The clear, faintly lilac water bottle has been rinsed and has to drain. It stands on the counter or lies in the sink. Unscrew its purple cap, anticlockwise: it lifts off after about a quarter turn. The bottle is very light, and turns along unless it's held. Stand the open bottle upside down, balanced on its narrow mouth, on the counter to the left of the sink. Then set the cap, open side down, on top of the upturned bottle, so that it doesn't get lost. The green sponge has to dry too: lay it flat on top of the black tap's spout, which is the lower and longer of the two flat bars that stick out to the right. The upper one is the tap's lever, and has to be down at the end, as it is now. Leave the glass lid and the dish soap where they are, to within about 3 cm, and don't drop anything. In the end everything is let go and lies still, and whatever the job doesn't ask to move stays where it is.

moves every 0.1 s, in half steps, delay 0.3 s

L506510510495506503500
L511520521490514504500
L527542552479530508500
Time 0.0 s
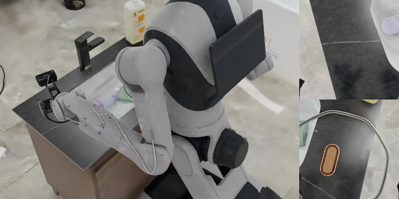C546 R523758627429561536544498590121e605744539 L409755498458560568584498554121e504739425

L537562571471544513500
L550576596464556515500
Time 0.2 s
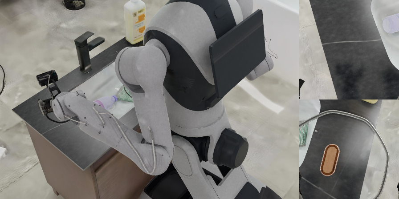C546 R523758627429561536544498590121e605744539 L409756499459561568586501551121e503739424

L551586602458560516500
L555586609457564517500e382502521
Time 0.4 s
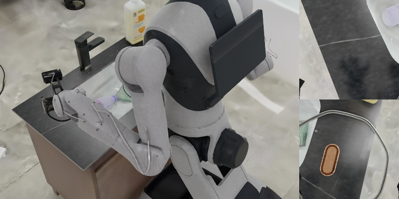C546 R523758627429561536544498590121e605744539 L412761504465566566591508540121e499740424

L554586607458564519500e373498538
L551588602458564519500
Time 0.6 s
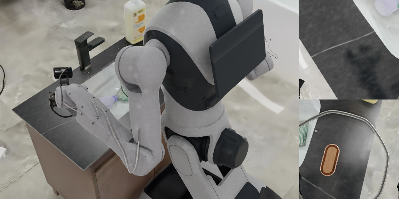C546 R523758627429561536544498590121e605744539 L417769514474573563596518520121e491740425

L552590604457562517500
L548592604459558518500e411496616
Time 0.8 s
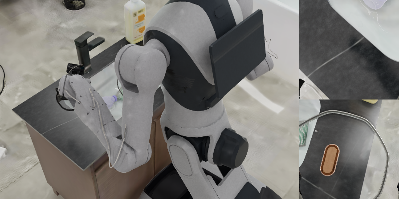C546 R523758627429561536544498590121e605744539 L422778524482581556597525495121e480741428

L545594604464556518500e421486624
L524596577473540514500
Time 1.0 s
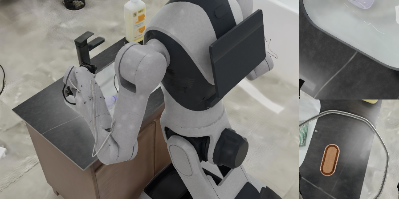C546 R523758627429561536544498590121e605744539 L427788534488588545591528469121e470741435

L512596561485524507500
L500574531492510502500e470482551
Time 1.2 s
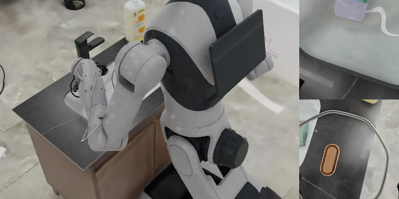C546 R523758627429561536544498590121e605744539 L432797544491593535581528448121e462741447

L497550514e468480529
L490522504
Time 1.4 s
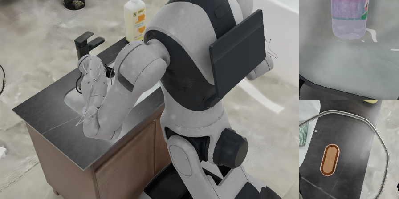C546 R523758627429561536544498590121e605744539 L435807552491595530573527437121e458740457

L494508499
hold
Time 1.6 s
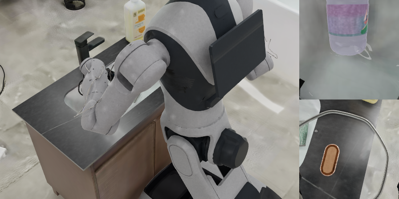C546 R523758627429561536544498590121e605744539 L435814555492596528571525435121e456738461

hold
hold
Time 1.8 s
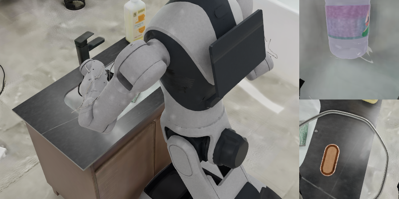C546 R523758627429561536544498590121e605744539 L435816555491596527571525434121e454737462

L497516502498500501494
L495532508500500500494
L498552515500502500488
L494562518500502500491e492488545
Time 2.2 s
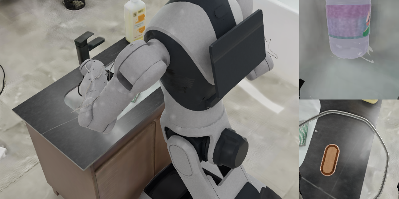C546 R523758627429561536544498590121e605744539 L434816555491596527571525434120e454737463

L496560517499502498490e493486546
L491552512498502501494
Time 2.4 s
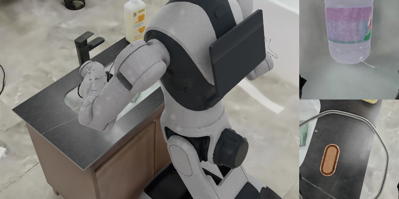C546 R523758627429561536544498590121e605744539 L434820556491596528571526434114e454737465

L494542513498500501494
L499538510
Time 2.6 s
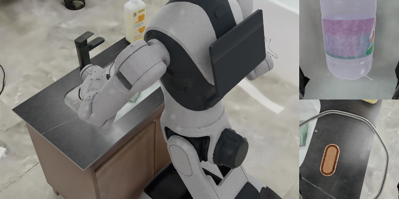C546 R523758627429561536544498590121e605744539 L433827558492596528570526434107e454736469

L500520507500500500460
L501506502500500500460
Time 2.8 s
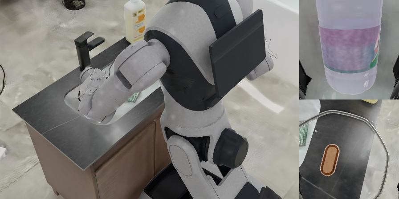C546 R523758627429561536544498590121e605744539 L432831559492596528570526433103e454735473

L501500502500500500460
L501500502500500500460
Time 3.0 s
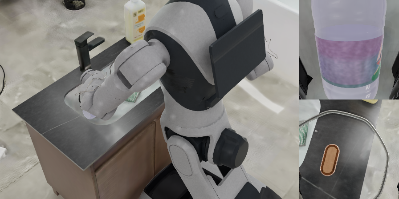C546 R523758627429561536544498590121e605744539 L432835560492596528570525433095e455735477

L501500502500500500460
L501498502500500500460
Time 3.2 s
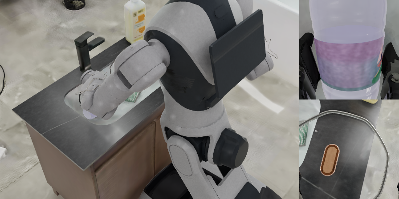C546 R523758627429561536544498590121e605744539 L432835560492596528570525433074e455735477

hold
hold
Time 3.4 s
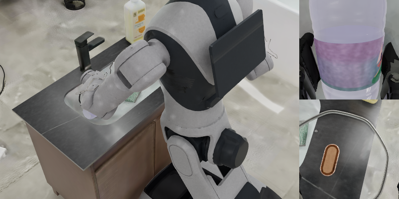C546 R523758627429561536544498590121e605744539 L432835560492596527570525433073e455735477

hold
hold
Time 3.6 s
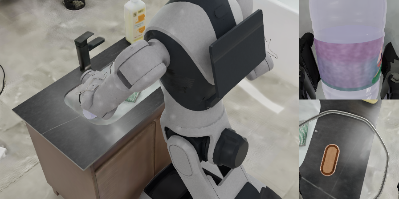C546 R523758627429561536544498590121e605744539 L432835560491596527570525433073e455735477

L501484502
L501468502
L500428500
L501398497
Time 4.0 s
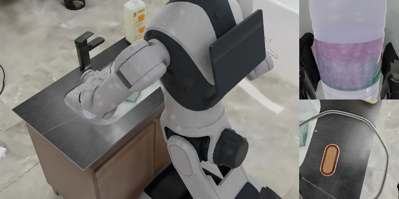C546 R523758627429561536544498590121e605744539 L432835560491596527570525433073e455735477

R487496490501496509500 L498368508509504499490
R473492479501492516500 L498358513514508501490
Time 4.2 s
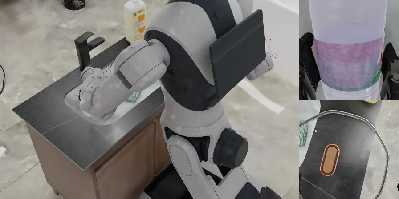C546 R523758627429561536544498590121e605744539 L432830560491596527570525433073e454735475

R443488453500482535486 L497354523528518504490e448466438
R416480432504474552486 L502354534541526505490e436452434
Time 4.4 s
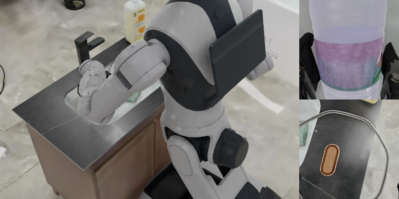C546 R522757627428560536543498590121e605744539 L433818560492596527570525433073e452735470

R399474416500472561479 L495356538548534510490
R393464411495474564487e477502470 L499356545556538510490
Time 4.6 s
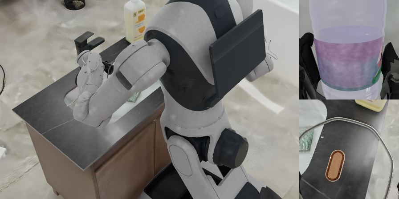C546 R518755624422553534539500592119e604744537 L433804563493594534567530432073e448733464

R389450411488472564482e483506499 L499358545557540509490
R393450406484468562488 L497358544559540508490
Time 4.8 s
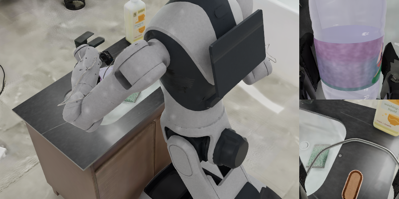C546 R509752617410535526529504596107e601744532 L433789567496587549559542431073e442728457

R401446415483466560484 L495370541555536509490
R407448426481466556490e456524543 L496386535547532508490
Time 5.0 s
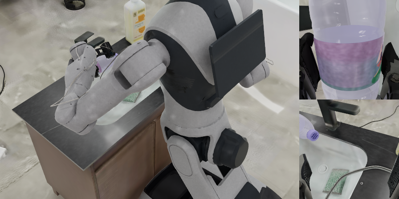C546 R498747608402513517518512598096e598745529 L434774572502574567548558434073e438724451

R435462451486476539491e480518552 L499424524532522506490
R456482463493482523500 L492454514519512505490
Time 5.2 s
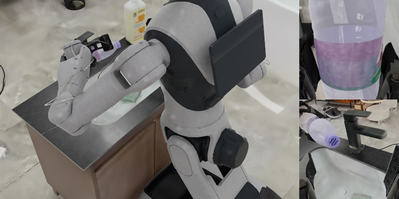C546 R488741599400492504503519598086e595746531 L434759577511558580537573442073e435719448

R480494482497492511500 L496482505508506502490
R491498496e500502512 L496496500
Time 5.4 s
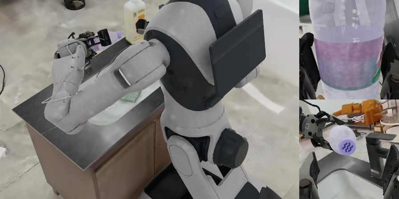C546 R480736593404473496489525596079e590749534 L435749580519545587529582451073e433717447

Re509500511 L497502499
L497502499
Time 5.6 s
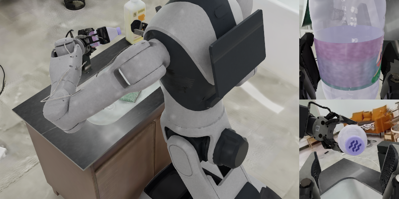C546 R476734590406467491482525595076e589749537 L435745582522541589527585455073e432716447

L497502499
hold
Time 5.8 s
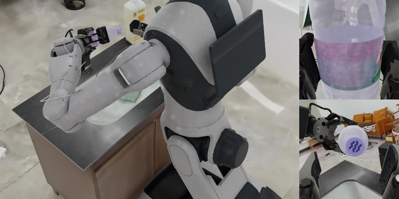C546 R476734589406466491482526595076e589750537 L434744582522540589526585455073e432715447

hold
hold
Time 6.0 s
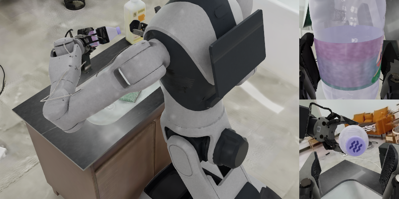C546 R476734589406466491482525595076e589750538 L434745582522540589526585455073e432715447

R490504499500498500495
R478504499500498500495
R458504497500496500487e496506547
R444506497500494500490e491506562
R450510491502492499487
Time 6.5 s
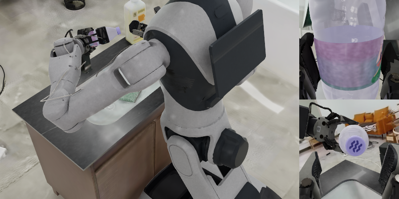C546 R474735589406466491481526595073e589750539 L434745582522540589526585455073e432715447

R461504494502496499492
R471502494500500500490e500500535
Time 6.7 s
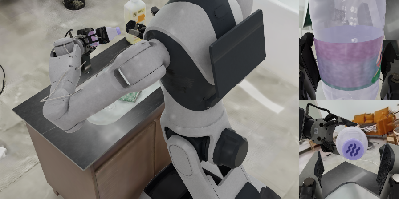C546 R470735589407465490480527594066e588750542 L434745582522540589526585455073e432715447

R477502493500500500493e509498541
R488506491503496498460
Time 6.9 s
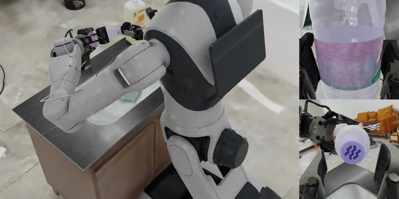C546 R465736589407466488478526594059e586751547 L434745582522540589526585455073e432715447

R496500498502498499460
R500498500500500500461
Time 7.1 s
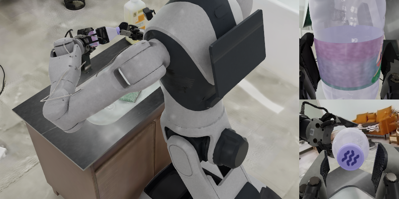C546 R463736588407465489479527594053e586751549 L434745582522540589526585455073e432715447

R500498500500500500467
R500498500500500500467
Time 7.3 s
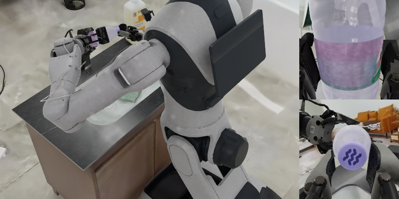C546 R462737588407466488478526594037e587751552 L434745582522540589526585455073e432715447

R500498500501500502467
hold
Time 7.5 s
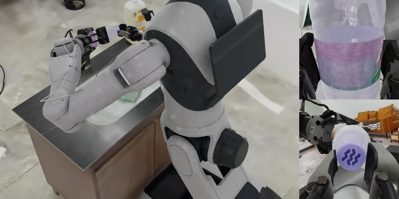C546 R462737588407466488478526594034e587751552 L434745582522540589526585455073e432715447

hold
hold
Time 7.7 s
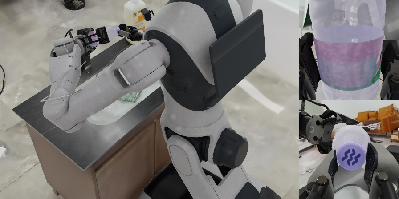C546 R462737588407466488478526594034e587751552 L434745582522540589526585455073e432715447

hold
R500498500519496505490
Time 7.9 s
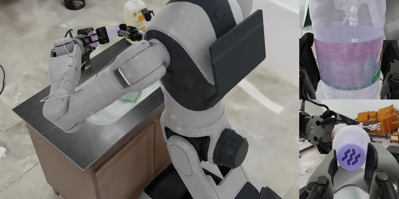C546 R462737588407466488478526594034e587751552 L434745582522540589526585455073e432715447

R502498499537494510490
R500500500560488517490e493488591
R500500500576486521490e495474625
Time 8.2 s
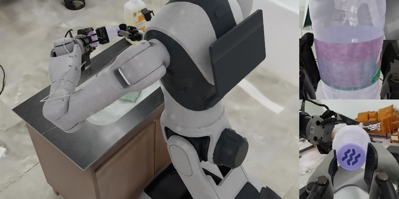C546 R462737588407466486477524595034e586751553 L434745582522540589526585455073e432715447

R501502502588484521490
R501504502591482522490
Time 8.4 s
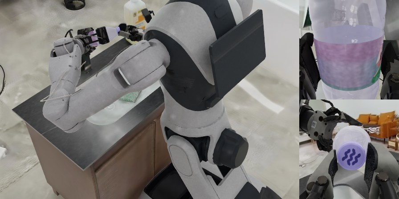C546 R462736587409464478474507596034e585750558 L434745582522540589526585455073e432715447

R499504503591482522490
R500504504592484523490
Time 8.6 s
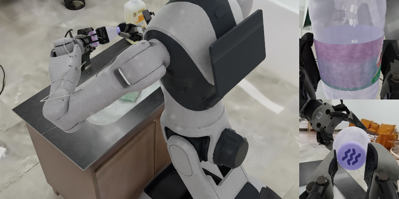C546 R462736587414465464470477593034e584748570 L434745582522540589526585455073e432715447

R503502505590484524490
R506502506590482524490
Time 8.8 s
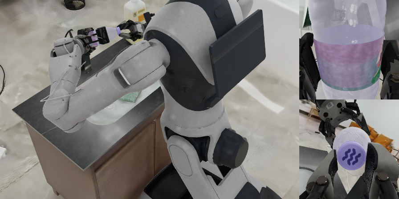C546 R462736586419472448469446578034e582744581 L434745582522541589526585455073e432715447

R506502506586484522490
R504502507581486521490
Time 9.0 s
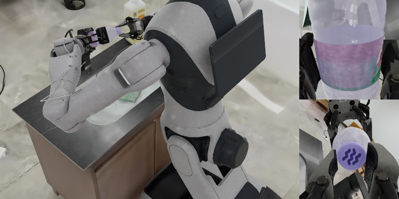C546 R462737586425484436471421554034e580739589 L434745582522541589526585455073e432715447

R504498502559490515490
R504496502542492512490e507468531
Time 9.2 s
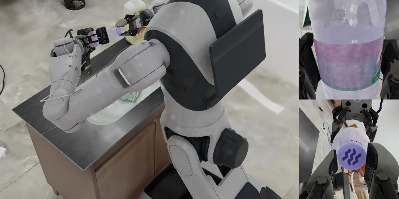C546 R463737586430499429477406525034e578735595 L434745582522541589526585455073e432715447

R506498501522496505490e508476521 L496502498
R507498503508498502490 L492502498
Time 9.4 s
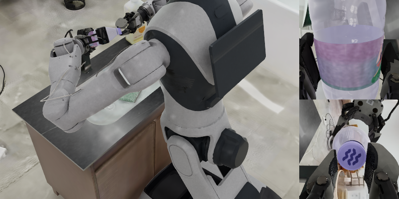C546 R463738586432513428483402498034e578731599 L434745582522541589526585455073e432715447

R509500504 L480506494
R512498504 L474506492
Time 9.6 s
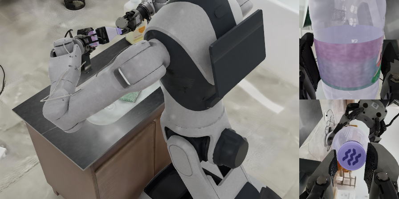C546 R464737586433519428486402486034e579728601 L434745582522540589526585455073e432715447

R514498503 L472506493
R511498503 L478504495
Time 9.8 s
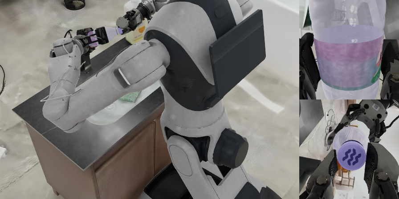C546 R464737587434521428487402484034e580727602 L433745581522540589527585455073e432715447

R507500500 L486502497
Re506492506 L494502499
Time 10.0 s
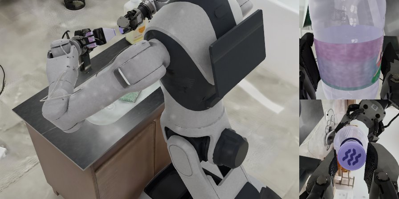C546 R465737587434521428487402484034e580727602 L431745581522540589527585455073e432715447

Re504492507
hold
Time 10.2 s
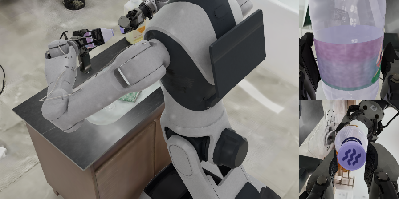C546 R466737587434521428487402484034e581727603 L429745580522540589527585455073e432714447

hold
hold
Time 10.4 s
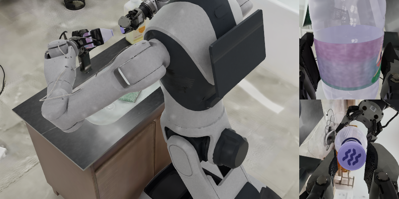C546 R466737587434520428487402485034e582726603 L429746580522540589527585455073e432714447

hold
L498502489498500508490
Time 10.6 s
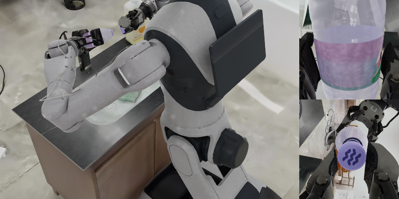C546 R466737587434521428487402484034e582726603 L429746580522540589526585455073e432714446

L495504477496500517490
R493498488498506492490 L495510449492502533490
R487496475495512484490 L493516427489502547490
R481486442489522467490 L492522404486502561490
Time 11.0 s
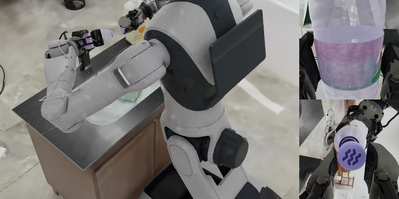C546 R466737587434521428487402484034e582726603 L428746579520542589523586454073e431713445

R472478421484532451490 L493522394484504569490
R464466391479534443490 L494524387480506571490
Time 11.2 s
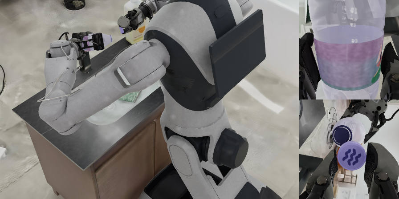C546 R465737586432522430482403486034e583726603 L427747573514547587511587452073e431710440

R451464378474536439490 L494524387480504571490
R432468363468532440490e389486519 L494524387480504571490
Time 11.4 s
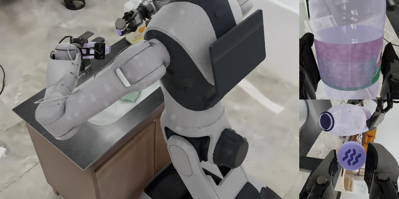C546 R462736581428530437466406494034e583727602 L425748564502553585490584447073e431705432

R420492354465534428490e352472518 L498526386482504570490
R409514328463538413490e308466501 L495528385482504570490
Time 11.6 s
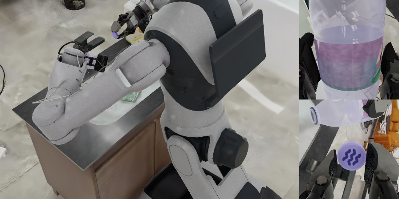C546 R458733572427539444448415507033e580729601 L423750553488557581467575442073e433699424

R401528300459542399490e270462473 L497532384479502569490
R409542283464552384490e238450440 L495536385480502566490
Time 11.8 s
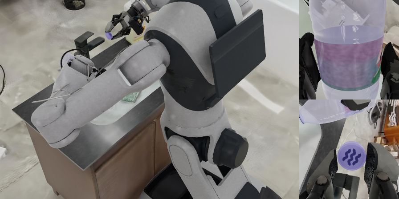C546 R452730566426541447442421520033e574729601 L421752542473556578448560439073e435693417

R423552268472560370490e220430407 L499540388481504565490
R450552266478560368490e228408383 L488546404485504563490e454462554
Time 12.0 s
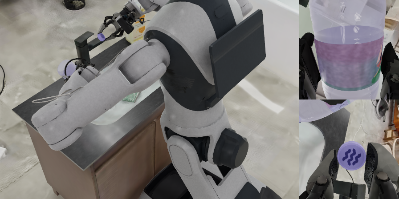C546 R445727559425543449437430534033e565728601 L419753531458551575434540436073e437689412

R476544270485556373490e252390364 L481560401484504566490e448484567
R500522312492536404490e318396384 L483566414484504554490e448492572
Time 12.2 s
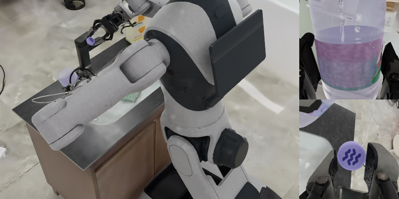C546 R434728551426550455433446551033e551727599 L420757523451548573429526435073e438686410

R501496375498518447490e391416419 L490564434485506540490e454498570
R491492454502508485490 L493540462489506523490e470498547
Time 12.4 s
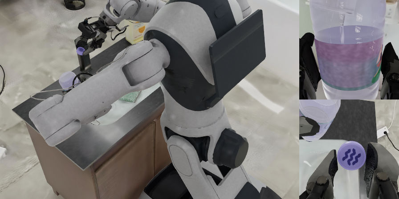C546 R428733537438569463432476569033e532721591 L419759519446544572427518434073e436685413

R492498495 L497516488494502506490
hold
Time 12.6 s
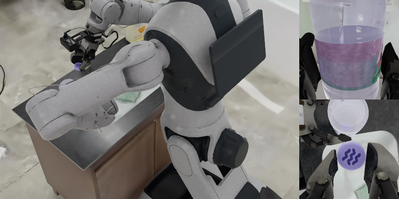C546 R428734520457584466436498577033e517712582 L418765513440538570426506434073e432685418

hold
hold
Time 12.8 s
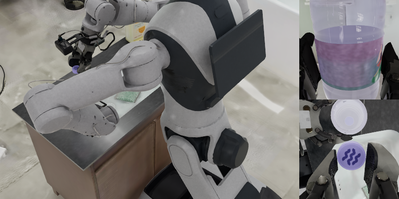C546 R428734517460586468437500578033e513709579 L418768509439537570424499435073e429684422

hold
hold
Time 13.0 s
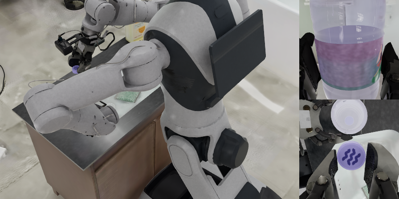C546 R428734517460586468437500578033e513709579 L418768509439537570424499435073e429684423

hold
hold
L501510502
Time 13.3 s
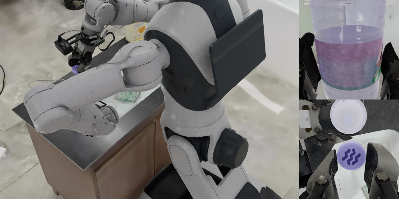C546 R427734517460586468438500578033e513708579 L417768509439537570424498434073e429685423

L501522502501500502490
L502530499
L502532496501502502490e483514541
L501526497e483508541
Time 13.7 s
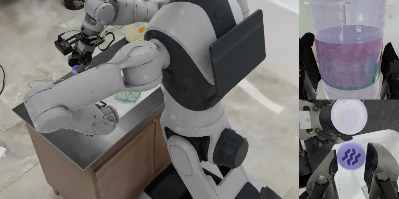C546 R427734517460586468438500578033e513708579 L417769510438536570425498434073e429685424

L501522497
L501512497499500498540
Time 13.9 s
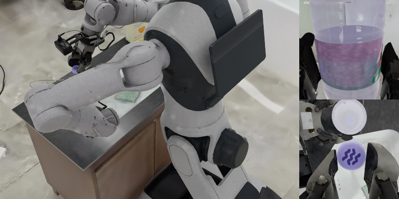C546 R427734517460586468438500578033e513708579 L418771510438535570425499434073e428687426

L501512494498498497540
L501510494496500498538
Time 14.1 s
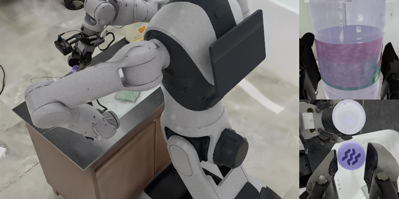C546 R427734517460586468438500578033e513708579 L417773510438534571424498435073e426688430

L501504497498500501519
L501502497500500500505
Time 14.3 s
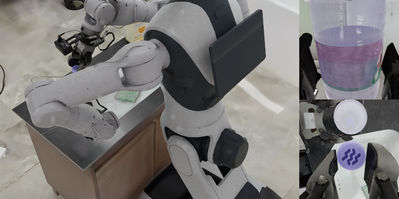C546 R427734517460586468438500578033e513708579 L417774510438534571424499435087e426688431

L501504497
L500504496
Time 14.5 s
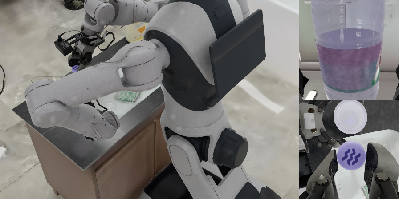C546 R427734517460586468438500578033e513708579 L418774510439535571424498435113e426689431

L498502497
hold
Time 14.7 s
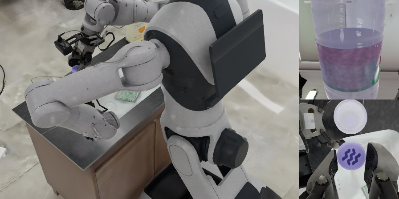C546 R427734517460586468438500578033e513708579 L418774510439535571424499435115e426689431

hold
hold
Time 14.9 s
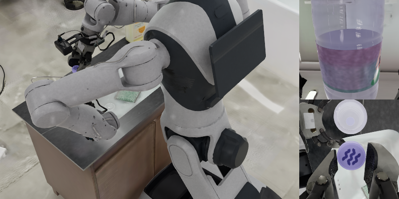C546 R427734517460586468438500578033e513708579 L418775510439535571424499435115e426689431

hold
R492508491 L510498489
R482514483 L521496477
R466528467e480476479 L543494455
R454540456e474468469 L556490438
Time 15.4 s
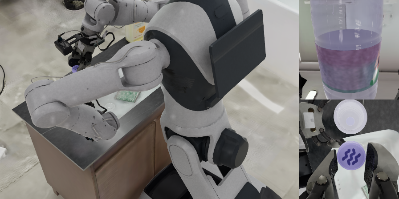C546 R427734517460586468438500578033e513708578 L418775509439535571424499435115e426689430

R461552467 L562486429e513490468
R475558475 L560480430e515486467
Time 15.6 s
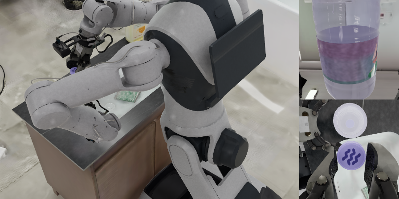C546 R425736514459586468437500578033e511707576 L420774507438534571424498435115e427688429

R490552487 L546480448
R499544494 L530484465
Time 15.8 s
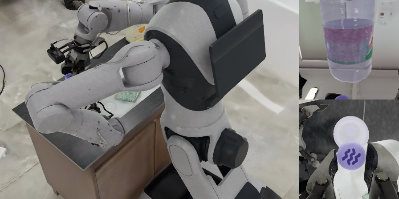C546 R420740511459586468438500578033e509705574 L426772500438534571424498435115e428688425

R501524497e501496506 L515490486
R502510499e500490507 L505496497
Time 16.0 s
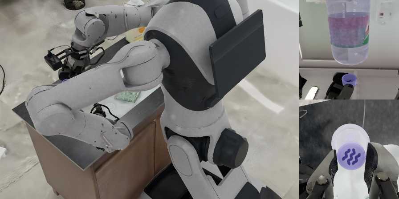C546 R418745509459586468438499578033e508706571 L431770494439535571424499435115e430686422

R499500506
hold
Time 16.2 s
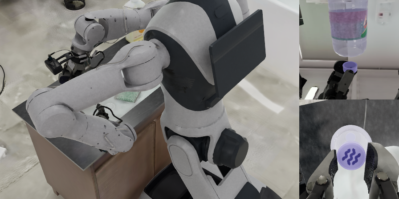C546 R418749508460586468437500578033e508706571 L434769491439535571424499435115e431686420

hold
hold
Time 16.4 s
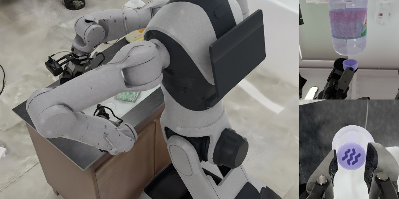C546 R418750508460586468437499578033e508706571 L434769491439535571424499435115e431685419

hold
hold
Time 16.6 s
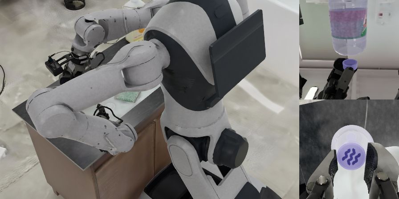C546 R418750508460586468437499578033e508706571 L434769491439535571424499435115e431685419

hold
R500510500
R500520500
R501528502
R499526503
R501522502
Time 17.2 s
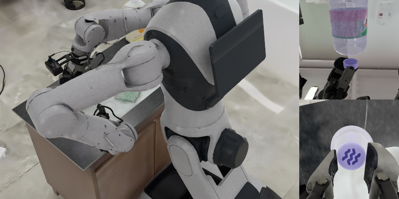C546 R418750508459586468438500578033e509706571 L434768491439535571424499435115e431685419

R501518502
R500512500500500500528e499494503
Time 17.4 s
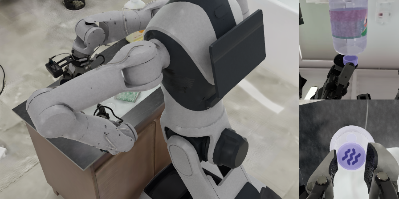C546 R418753508459586468438500578033e509707571 L434768491439535571424499435115e431685419

R499506503500500500528e498492504
R499502506502500499524
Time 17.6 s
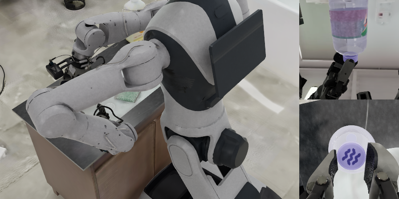C546 R418755508459586468438500578033e509707571 L434768491439535571424499435115e431685419

R499500503502500499507
hold
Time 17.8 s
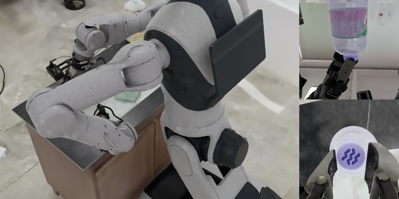C546 R418756508460585467438500578044e509707571 L434768491439535571424499435115e431685419

hold
hold
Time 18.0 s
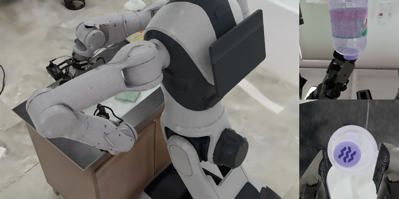C546 R418756508460586468438500578059e509707572 L434768491439535571424499435115e431685419

hold
hold
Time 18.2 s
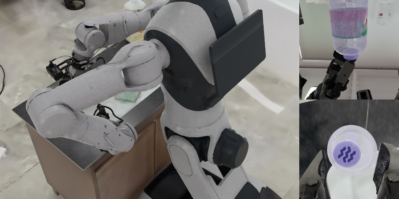C546 R418756508460586468438500578059e509707571 L434768491439535571424499435115e431685419

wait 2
R501488502
R502474503
R514460522499506498510
R526458543501512497510
R545496573500524493515
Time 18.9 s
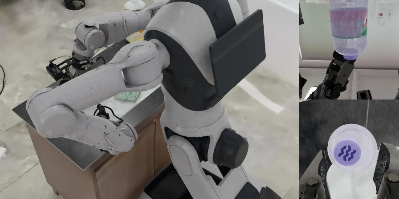C546 R418755508460586468437500578059e509706572 L434768491439535571424499435115e431685419

R561536592501532490510
R568576599501538486512
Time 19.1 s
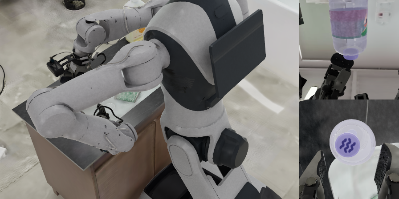C546 R420751511461587469440501580065e510705574 L434768491439535571424499435115e431685419

R565592594502538485508e556532557
R559600593504538483509e553528547
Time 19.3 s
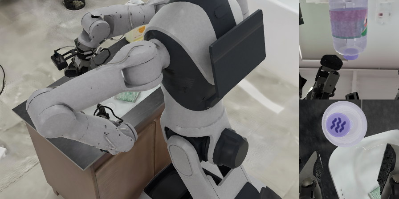C546 R425751518460588473448502585074e513707580 L434768491439535571424499435115e431685419

R553598594505536485506
R550598596506536487509
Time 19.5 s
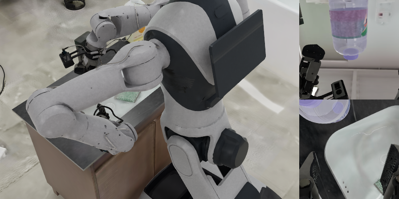C546 R431758528461590479460504592080e519710586 L434768491439535571424499435115e431685419

R548598597506538487506
R551590602507542484511
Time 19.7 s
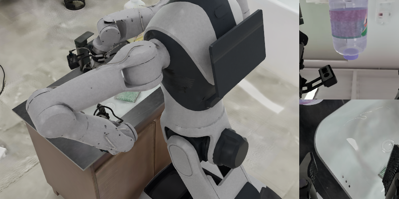C546 R436768537464592486473504596086e524713590 L434768491439535571424499435115e431685419

R554584607507546484508
R559582607507550484510
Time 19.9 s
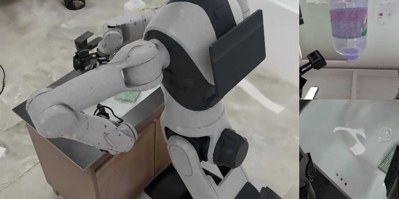C546 R441777547466594492486503599091e528716593 L434768491439535571424499435115e431685419

R564584604508554483506
R563588595507550484509
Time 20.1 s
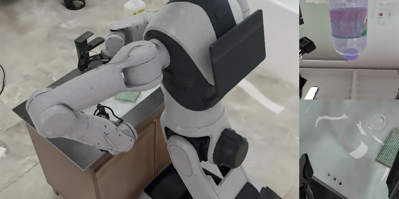C546 R445786557471596499501501600097e532719595 L434768491439535571424499435115e431685419

R560590585505546485506
R549596564503530489500
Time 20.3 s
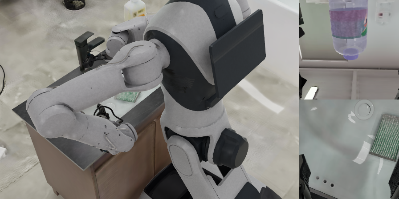C546 R451794567476597507520498598102e536721596 L434768491439535571424499435115e431685419

R534598545501516494500
R528598530499508498500e521548461
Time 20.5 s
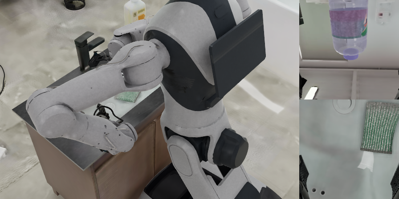C546 R457802576483598512536494593107e539724596 L434768491439535571424499435115e431685419

R523596521e513546457
R519574512
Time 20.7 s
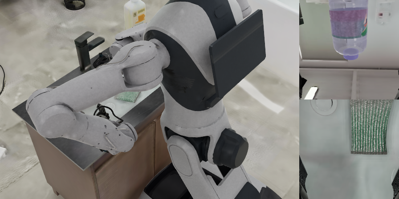C546 R460811583487598515543492590109e541727594 L434768491439535571424499435115e431685419

R514548508
R504520502
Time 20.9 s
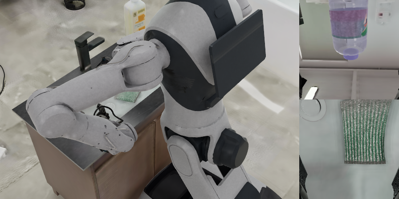C546 R462820586487598515545492589109e543731591 L434768491439535571424499435115e431685419

R502508499
hold
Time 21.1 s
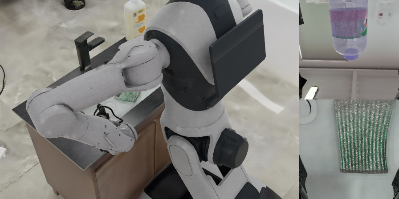C546 R464827587488598515545492589109e543734588 L434768491439535571424499435115e431685419

hold
hold
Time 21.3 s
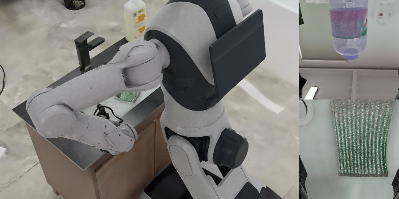C546 R465829588488598515545492589109e543734587 L434768491439535571424499435115e431685419

R504510502502498499500
R509520506
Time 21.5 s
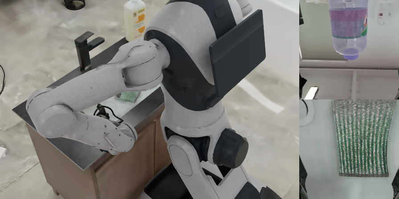C546 R464829588488598515545492589109e543734587 L434768491439535571424499435115e431685419

R518540515506496499493
R525554522510494496493
R526552515507496496490
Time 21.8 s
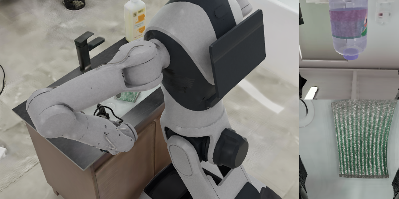C546 R465830588488598515545492589109e543734587 L434768491439535571424499435115e431685419

R516542507503498498493
R509528499500498500495
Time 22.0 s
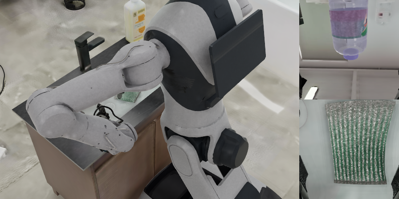C546 R466834590487598517543490589105e543735585 L434768491439535571424499435115e431685419

R506518499
R504512500
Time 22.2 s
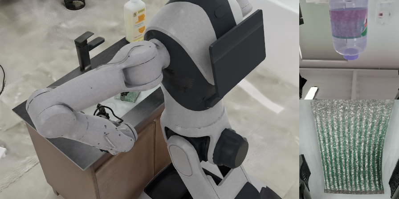C546 R468839591488597519542487590100e543736584 L434768491439535571424499435115e431685419

R503512501
R503508501
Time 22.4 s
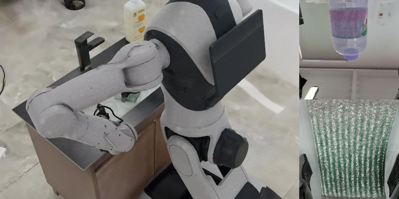C546 R469841591488597519542487590097e542737582 L434768491439535571424499435115e431685419

hold
hold
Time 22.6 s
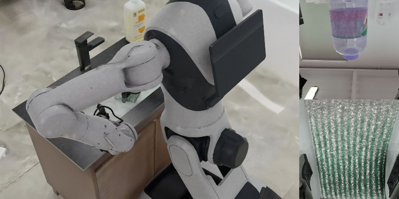C546 R469842592488597519542487590097e542737582 L434768491439535571424499435115e431685419

hold
hold
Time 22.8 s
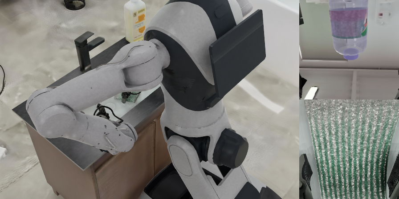C546 R469843591488597519541488590097e542737581 L434768491439535571424499435115e431685419

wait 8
R502500499502500499495
R502500499502500499495
R502500499500500500491
R500498500500500500493
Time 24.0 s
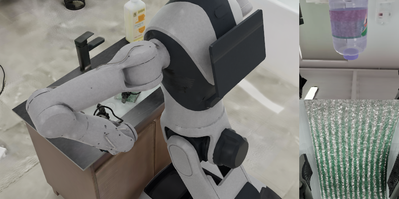C546 R469843591488597519542488590096e542737581 L434768491439535571424499435115e431685419

R500498500500500500489
R500498500500500500492
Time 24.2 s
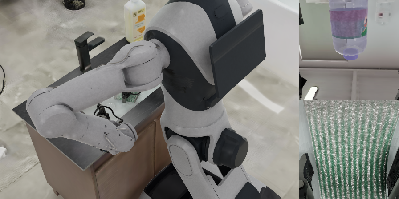C546 R469843591488597519542487590092e542737581 L434768491439535571424499435115e431685419

R499498498500500500460
R499498498500500500460
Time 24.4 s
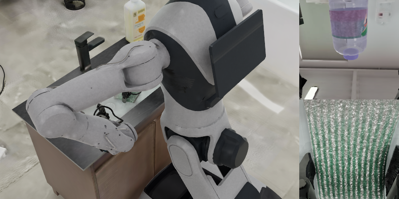C546 R469843591488597519542487590087e542737581 L434768491439535571424499435115e431685419

R499496498500500500460
R497496499500500500460
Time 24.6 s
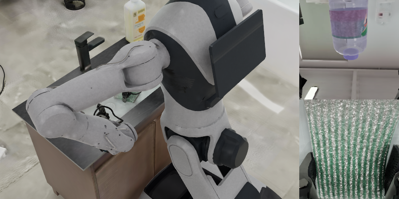C546 R469843592488597520542487590080e542737581 L434768491439535571424499435115e431685419

R497496499500500500460
R496496500
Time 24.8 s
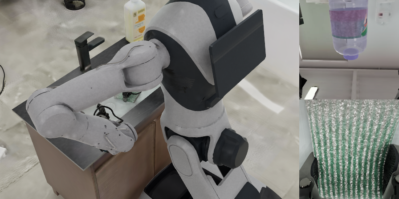C546 R470842591489597519542487590077e542737582 L434768491439535571424499435115e431685419

R496496500
R496498500
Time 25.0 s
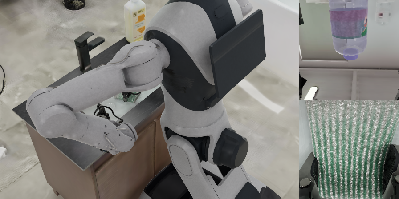C546 R470842591489597519542487590077e542737582 L434768491439535571424499435115e431685419

R496498500
R496498500
R496498500
R496498500
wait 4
R495486496
R490474492
R479448489
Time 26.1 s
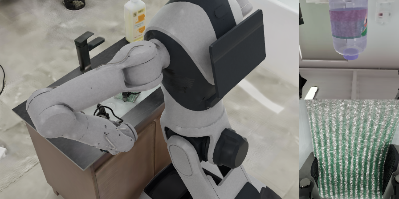C546 R469842591489597519542487590077e542737582 L434768491439535571424499435115e431685419

R472430489
R466408490
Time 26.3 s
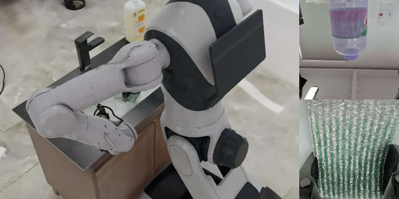C546 R469841591489598519542487590077e542737582 L434768491439535571424499435115e431685419

R465398493
R468382505
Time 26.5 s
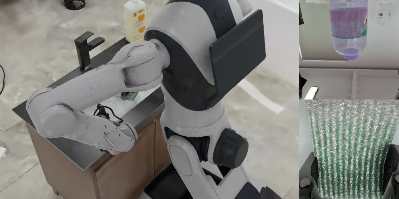C546 R467835589490598519542487590077e542735584 L434768491439535571424499435115e431685419

R472368515e503464543
R473364533500494507490e514460550
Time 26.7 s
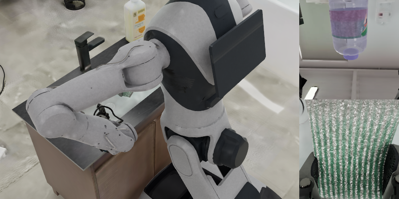C546 R464826588490598519542487590077e542733588 L434768491439535571424499435115e431685419

R475368539497492511490
R482374555497486514490
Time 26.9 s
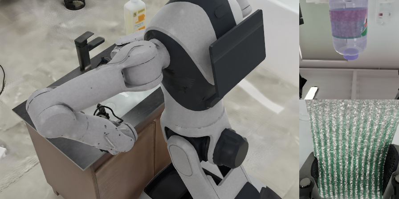C546 R462815588490598519542487590077e541729592 L434768491439535571424499435115e431685419

R483378560493482516490
R488390564493484516490
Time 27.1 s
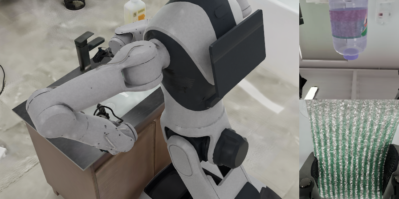C546 R459802590487598517540489591077e543725596 L434768491439535571424499435115e431685419

R488398561493484516490
R492428545496488512490e525458534
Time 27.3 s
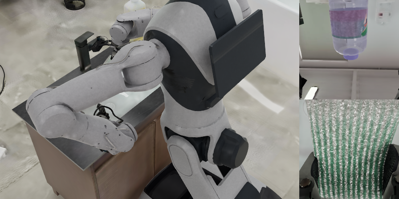C546 R457790595482597514534493594077e545721602 L434768491439535571424499435115e431685419

R497452533498494508490e516462526
R502478518
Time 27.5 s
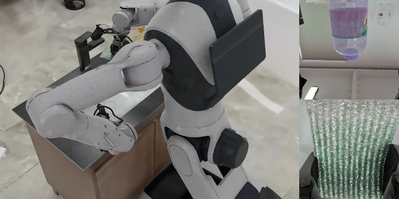C546 R456779600476597510528497596077e549716606 L434768491439535571424499435115e431685419

R501492509
hold
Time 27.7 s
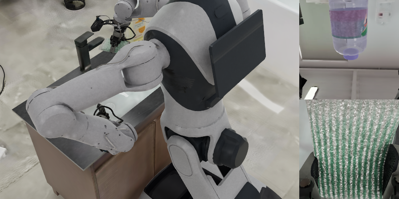C546 R455773604472596507524500597077e551713609 L434768491439535571424499435115e431685419

hold
R489502509
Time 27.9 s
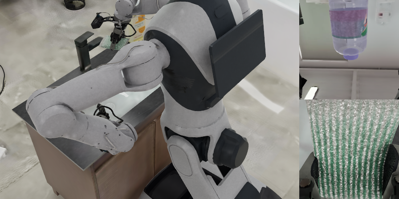C546 R455771605471595507524500597077e551711610 L434768491439535571424499435115e431685419

R477504516500498504490
R453506534502496508490
R437508546502496508490
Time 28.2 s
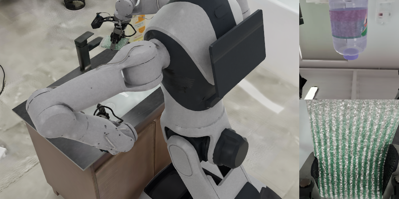C546 R455771606471595507523500597077e551711610 L434768491439535571424499435115e431685419

R431508552501496509490
R430508550501496509490
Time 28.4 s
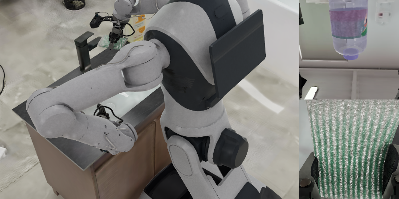C546 R452772608469595507522500598077e549711609 L434768491439535571424499435115e431685419

R443510537501500506490
R455508526
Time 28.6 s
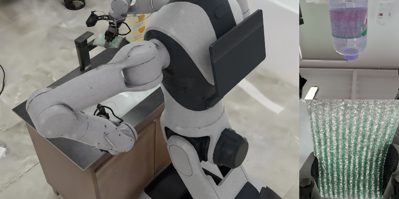C546 R445773613466594507520500598077e545711608 L434768491439535571424499435115e431685419

R466510514
R474510511
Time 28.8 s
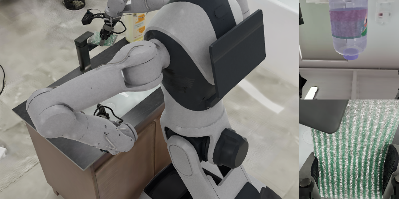C546 R439774618463593507518500598077e540710606 L434768491439535571424499435115e431685419

R486506504500498500519
R495502503501500502519
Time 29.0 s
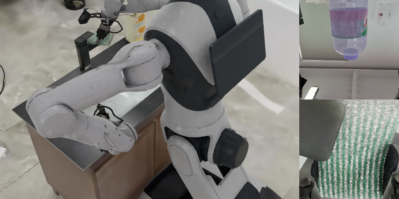C546 R435775620462592507519500598077e536709604 L434768491439535571424499435115e431685419

R495502503501502502517
R501504497
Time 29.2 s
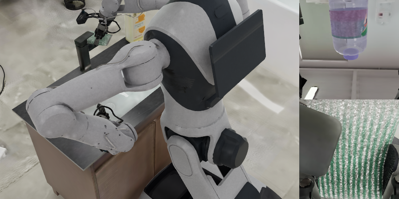C546 R433776620463593507518500598077e534709602 L434768491439535571424499435115e431685419

hold
hold
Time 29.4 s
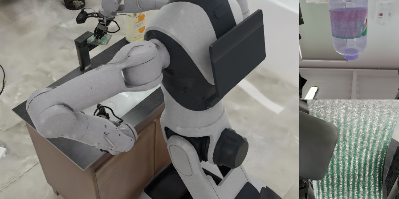C546 R432775621462592507518500598092e533709602 L434768491439535571424499435115e431685419

hold
hold
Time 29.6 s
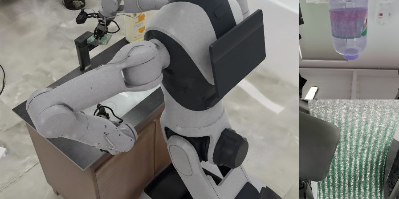C546 R432776621462592507519500598094e533709602 L434768491439535571424499435115e431685419

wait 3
R511492498
R521482496
R535464495501498502507
R545452493499500503507
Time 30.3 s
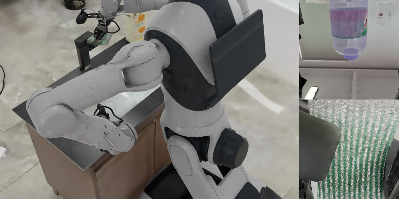C546 R433776621462592507519500598094e533709602 L434768491439535571424499435115e431685419

R560436494499500503508
R570424492500500500505
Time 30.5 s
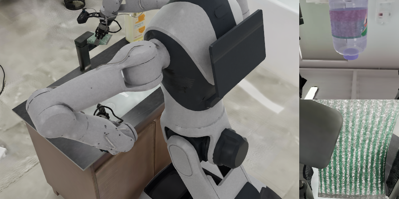C546 R435774620463593507518499598095e536709604 L434768491439535571424499435115e431685419

R573420493501500502505
R570418492
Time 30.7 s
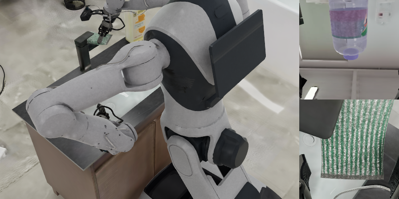C546 R440769619463592507518500598101e542708607 L434768491439535571424499435115e431685419

R553440495
R533458501
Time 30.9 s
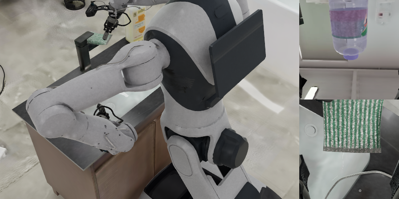C546 R447762617463593507519500598104e549707611 L434768491439535571424499435115e431685419

R514480501e516476511
R504488502e508480509
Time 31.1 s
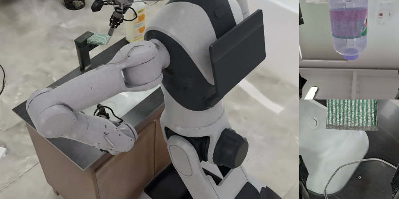C546 R454755616463592507519500598106e555705614 L434768491439535571424499435115e431685419

R502494503
R501496502
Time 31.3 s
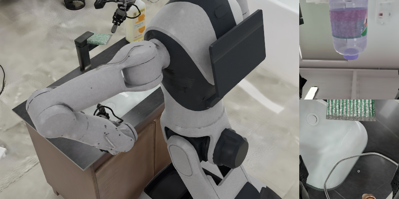C546 R457752616462592507518500598106e558704615 L434768491439535571424499435115e431685419

hold
hold
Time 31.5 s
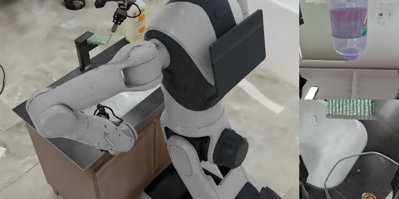C546 R457751616462592507519500598106e559702616 L434768491439535571424499435115e431685419

hold
hold
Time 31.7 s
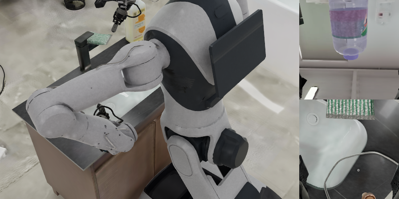C546 R457751616462592507519500598106e559702616 L434768491439535571424499435115e431685419

hold
hold
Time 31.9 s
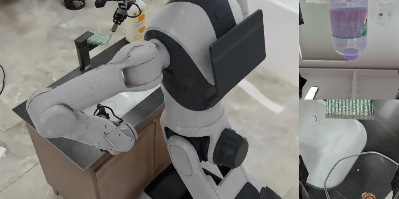C546 R457751616462592508519500598106e559702616 L434768491439535571424499435115e431685419

hold
hold
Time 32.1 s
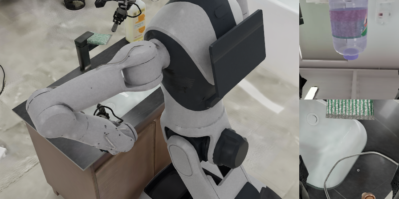C546 R457751616462592508519500598106e559702616 L434768491439535571424499435115e431685419

hold
hold
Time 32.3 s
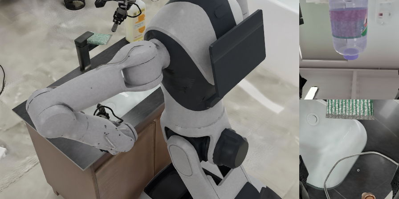C546 R457751616462592508519500598106e559702616 L434768491439535571424499435115e431685419

hold
hold
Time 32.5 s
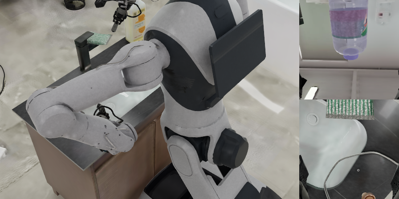C546 R457751616462592507519500598106e559702616 L434768491439535571424499435115e431685419

hold
hold
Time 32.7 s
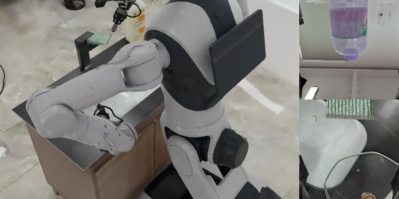C546 R457751616462592507519500598106e559702616 L434768491439535571424499435115e431685419

done
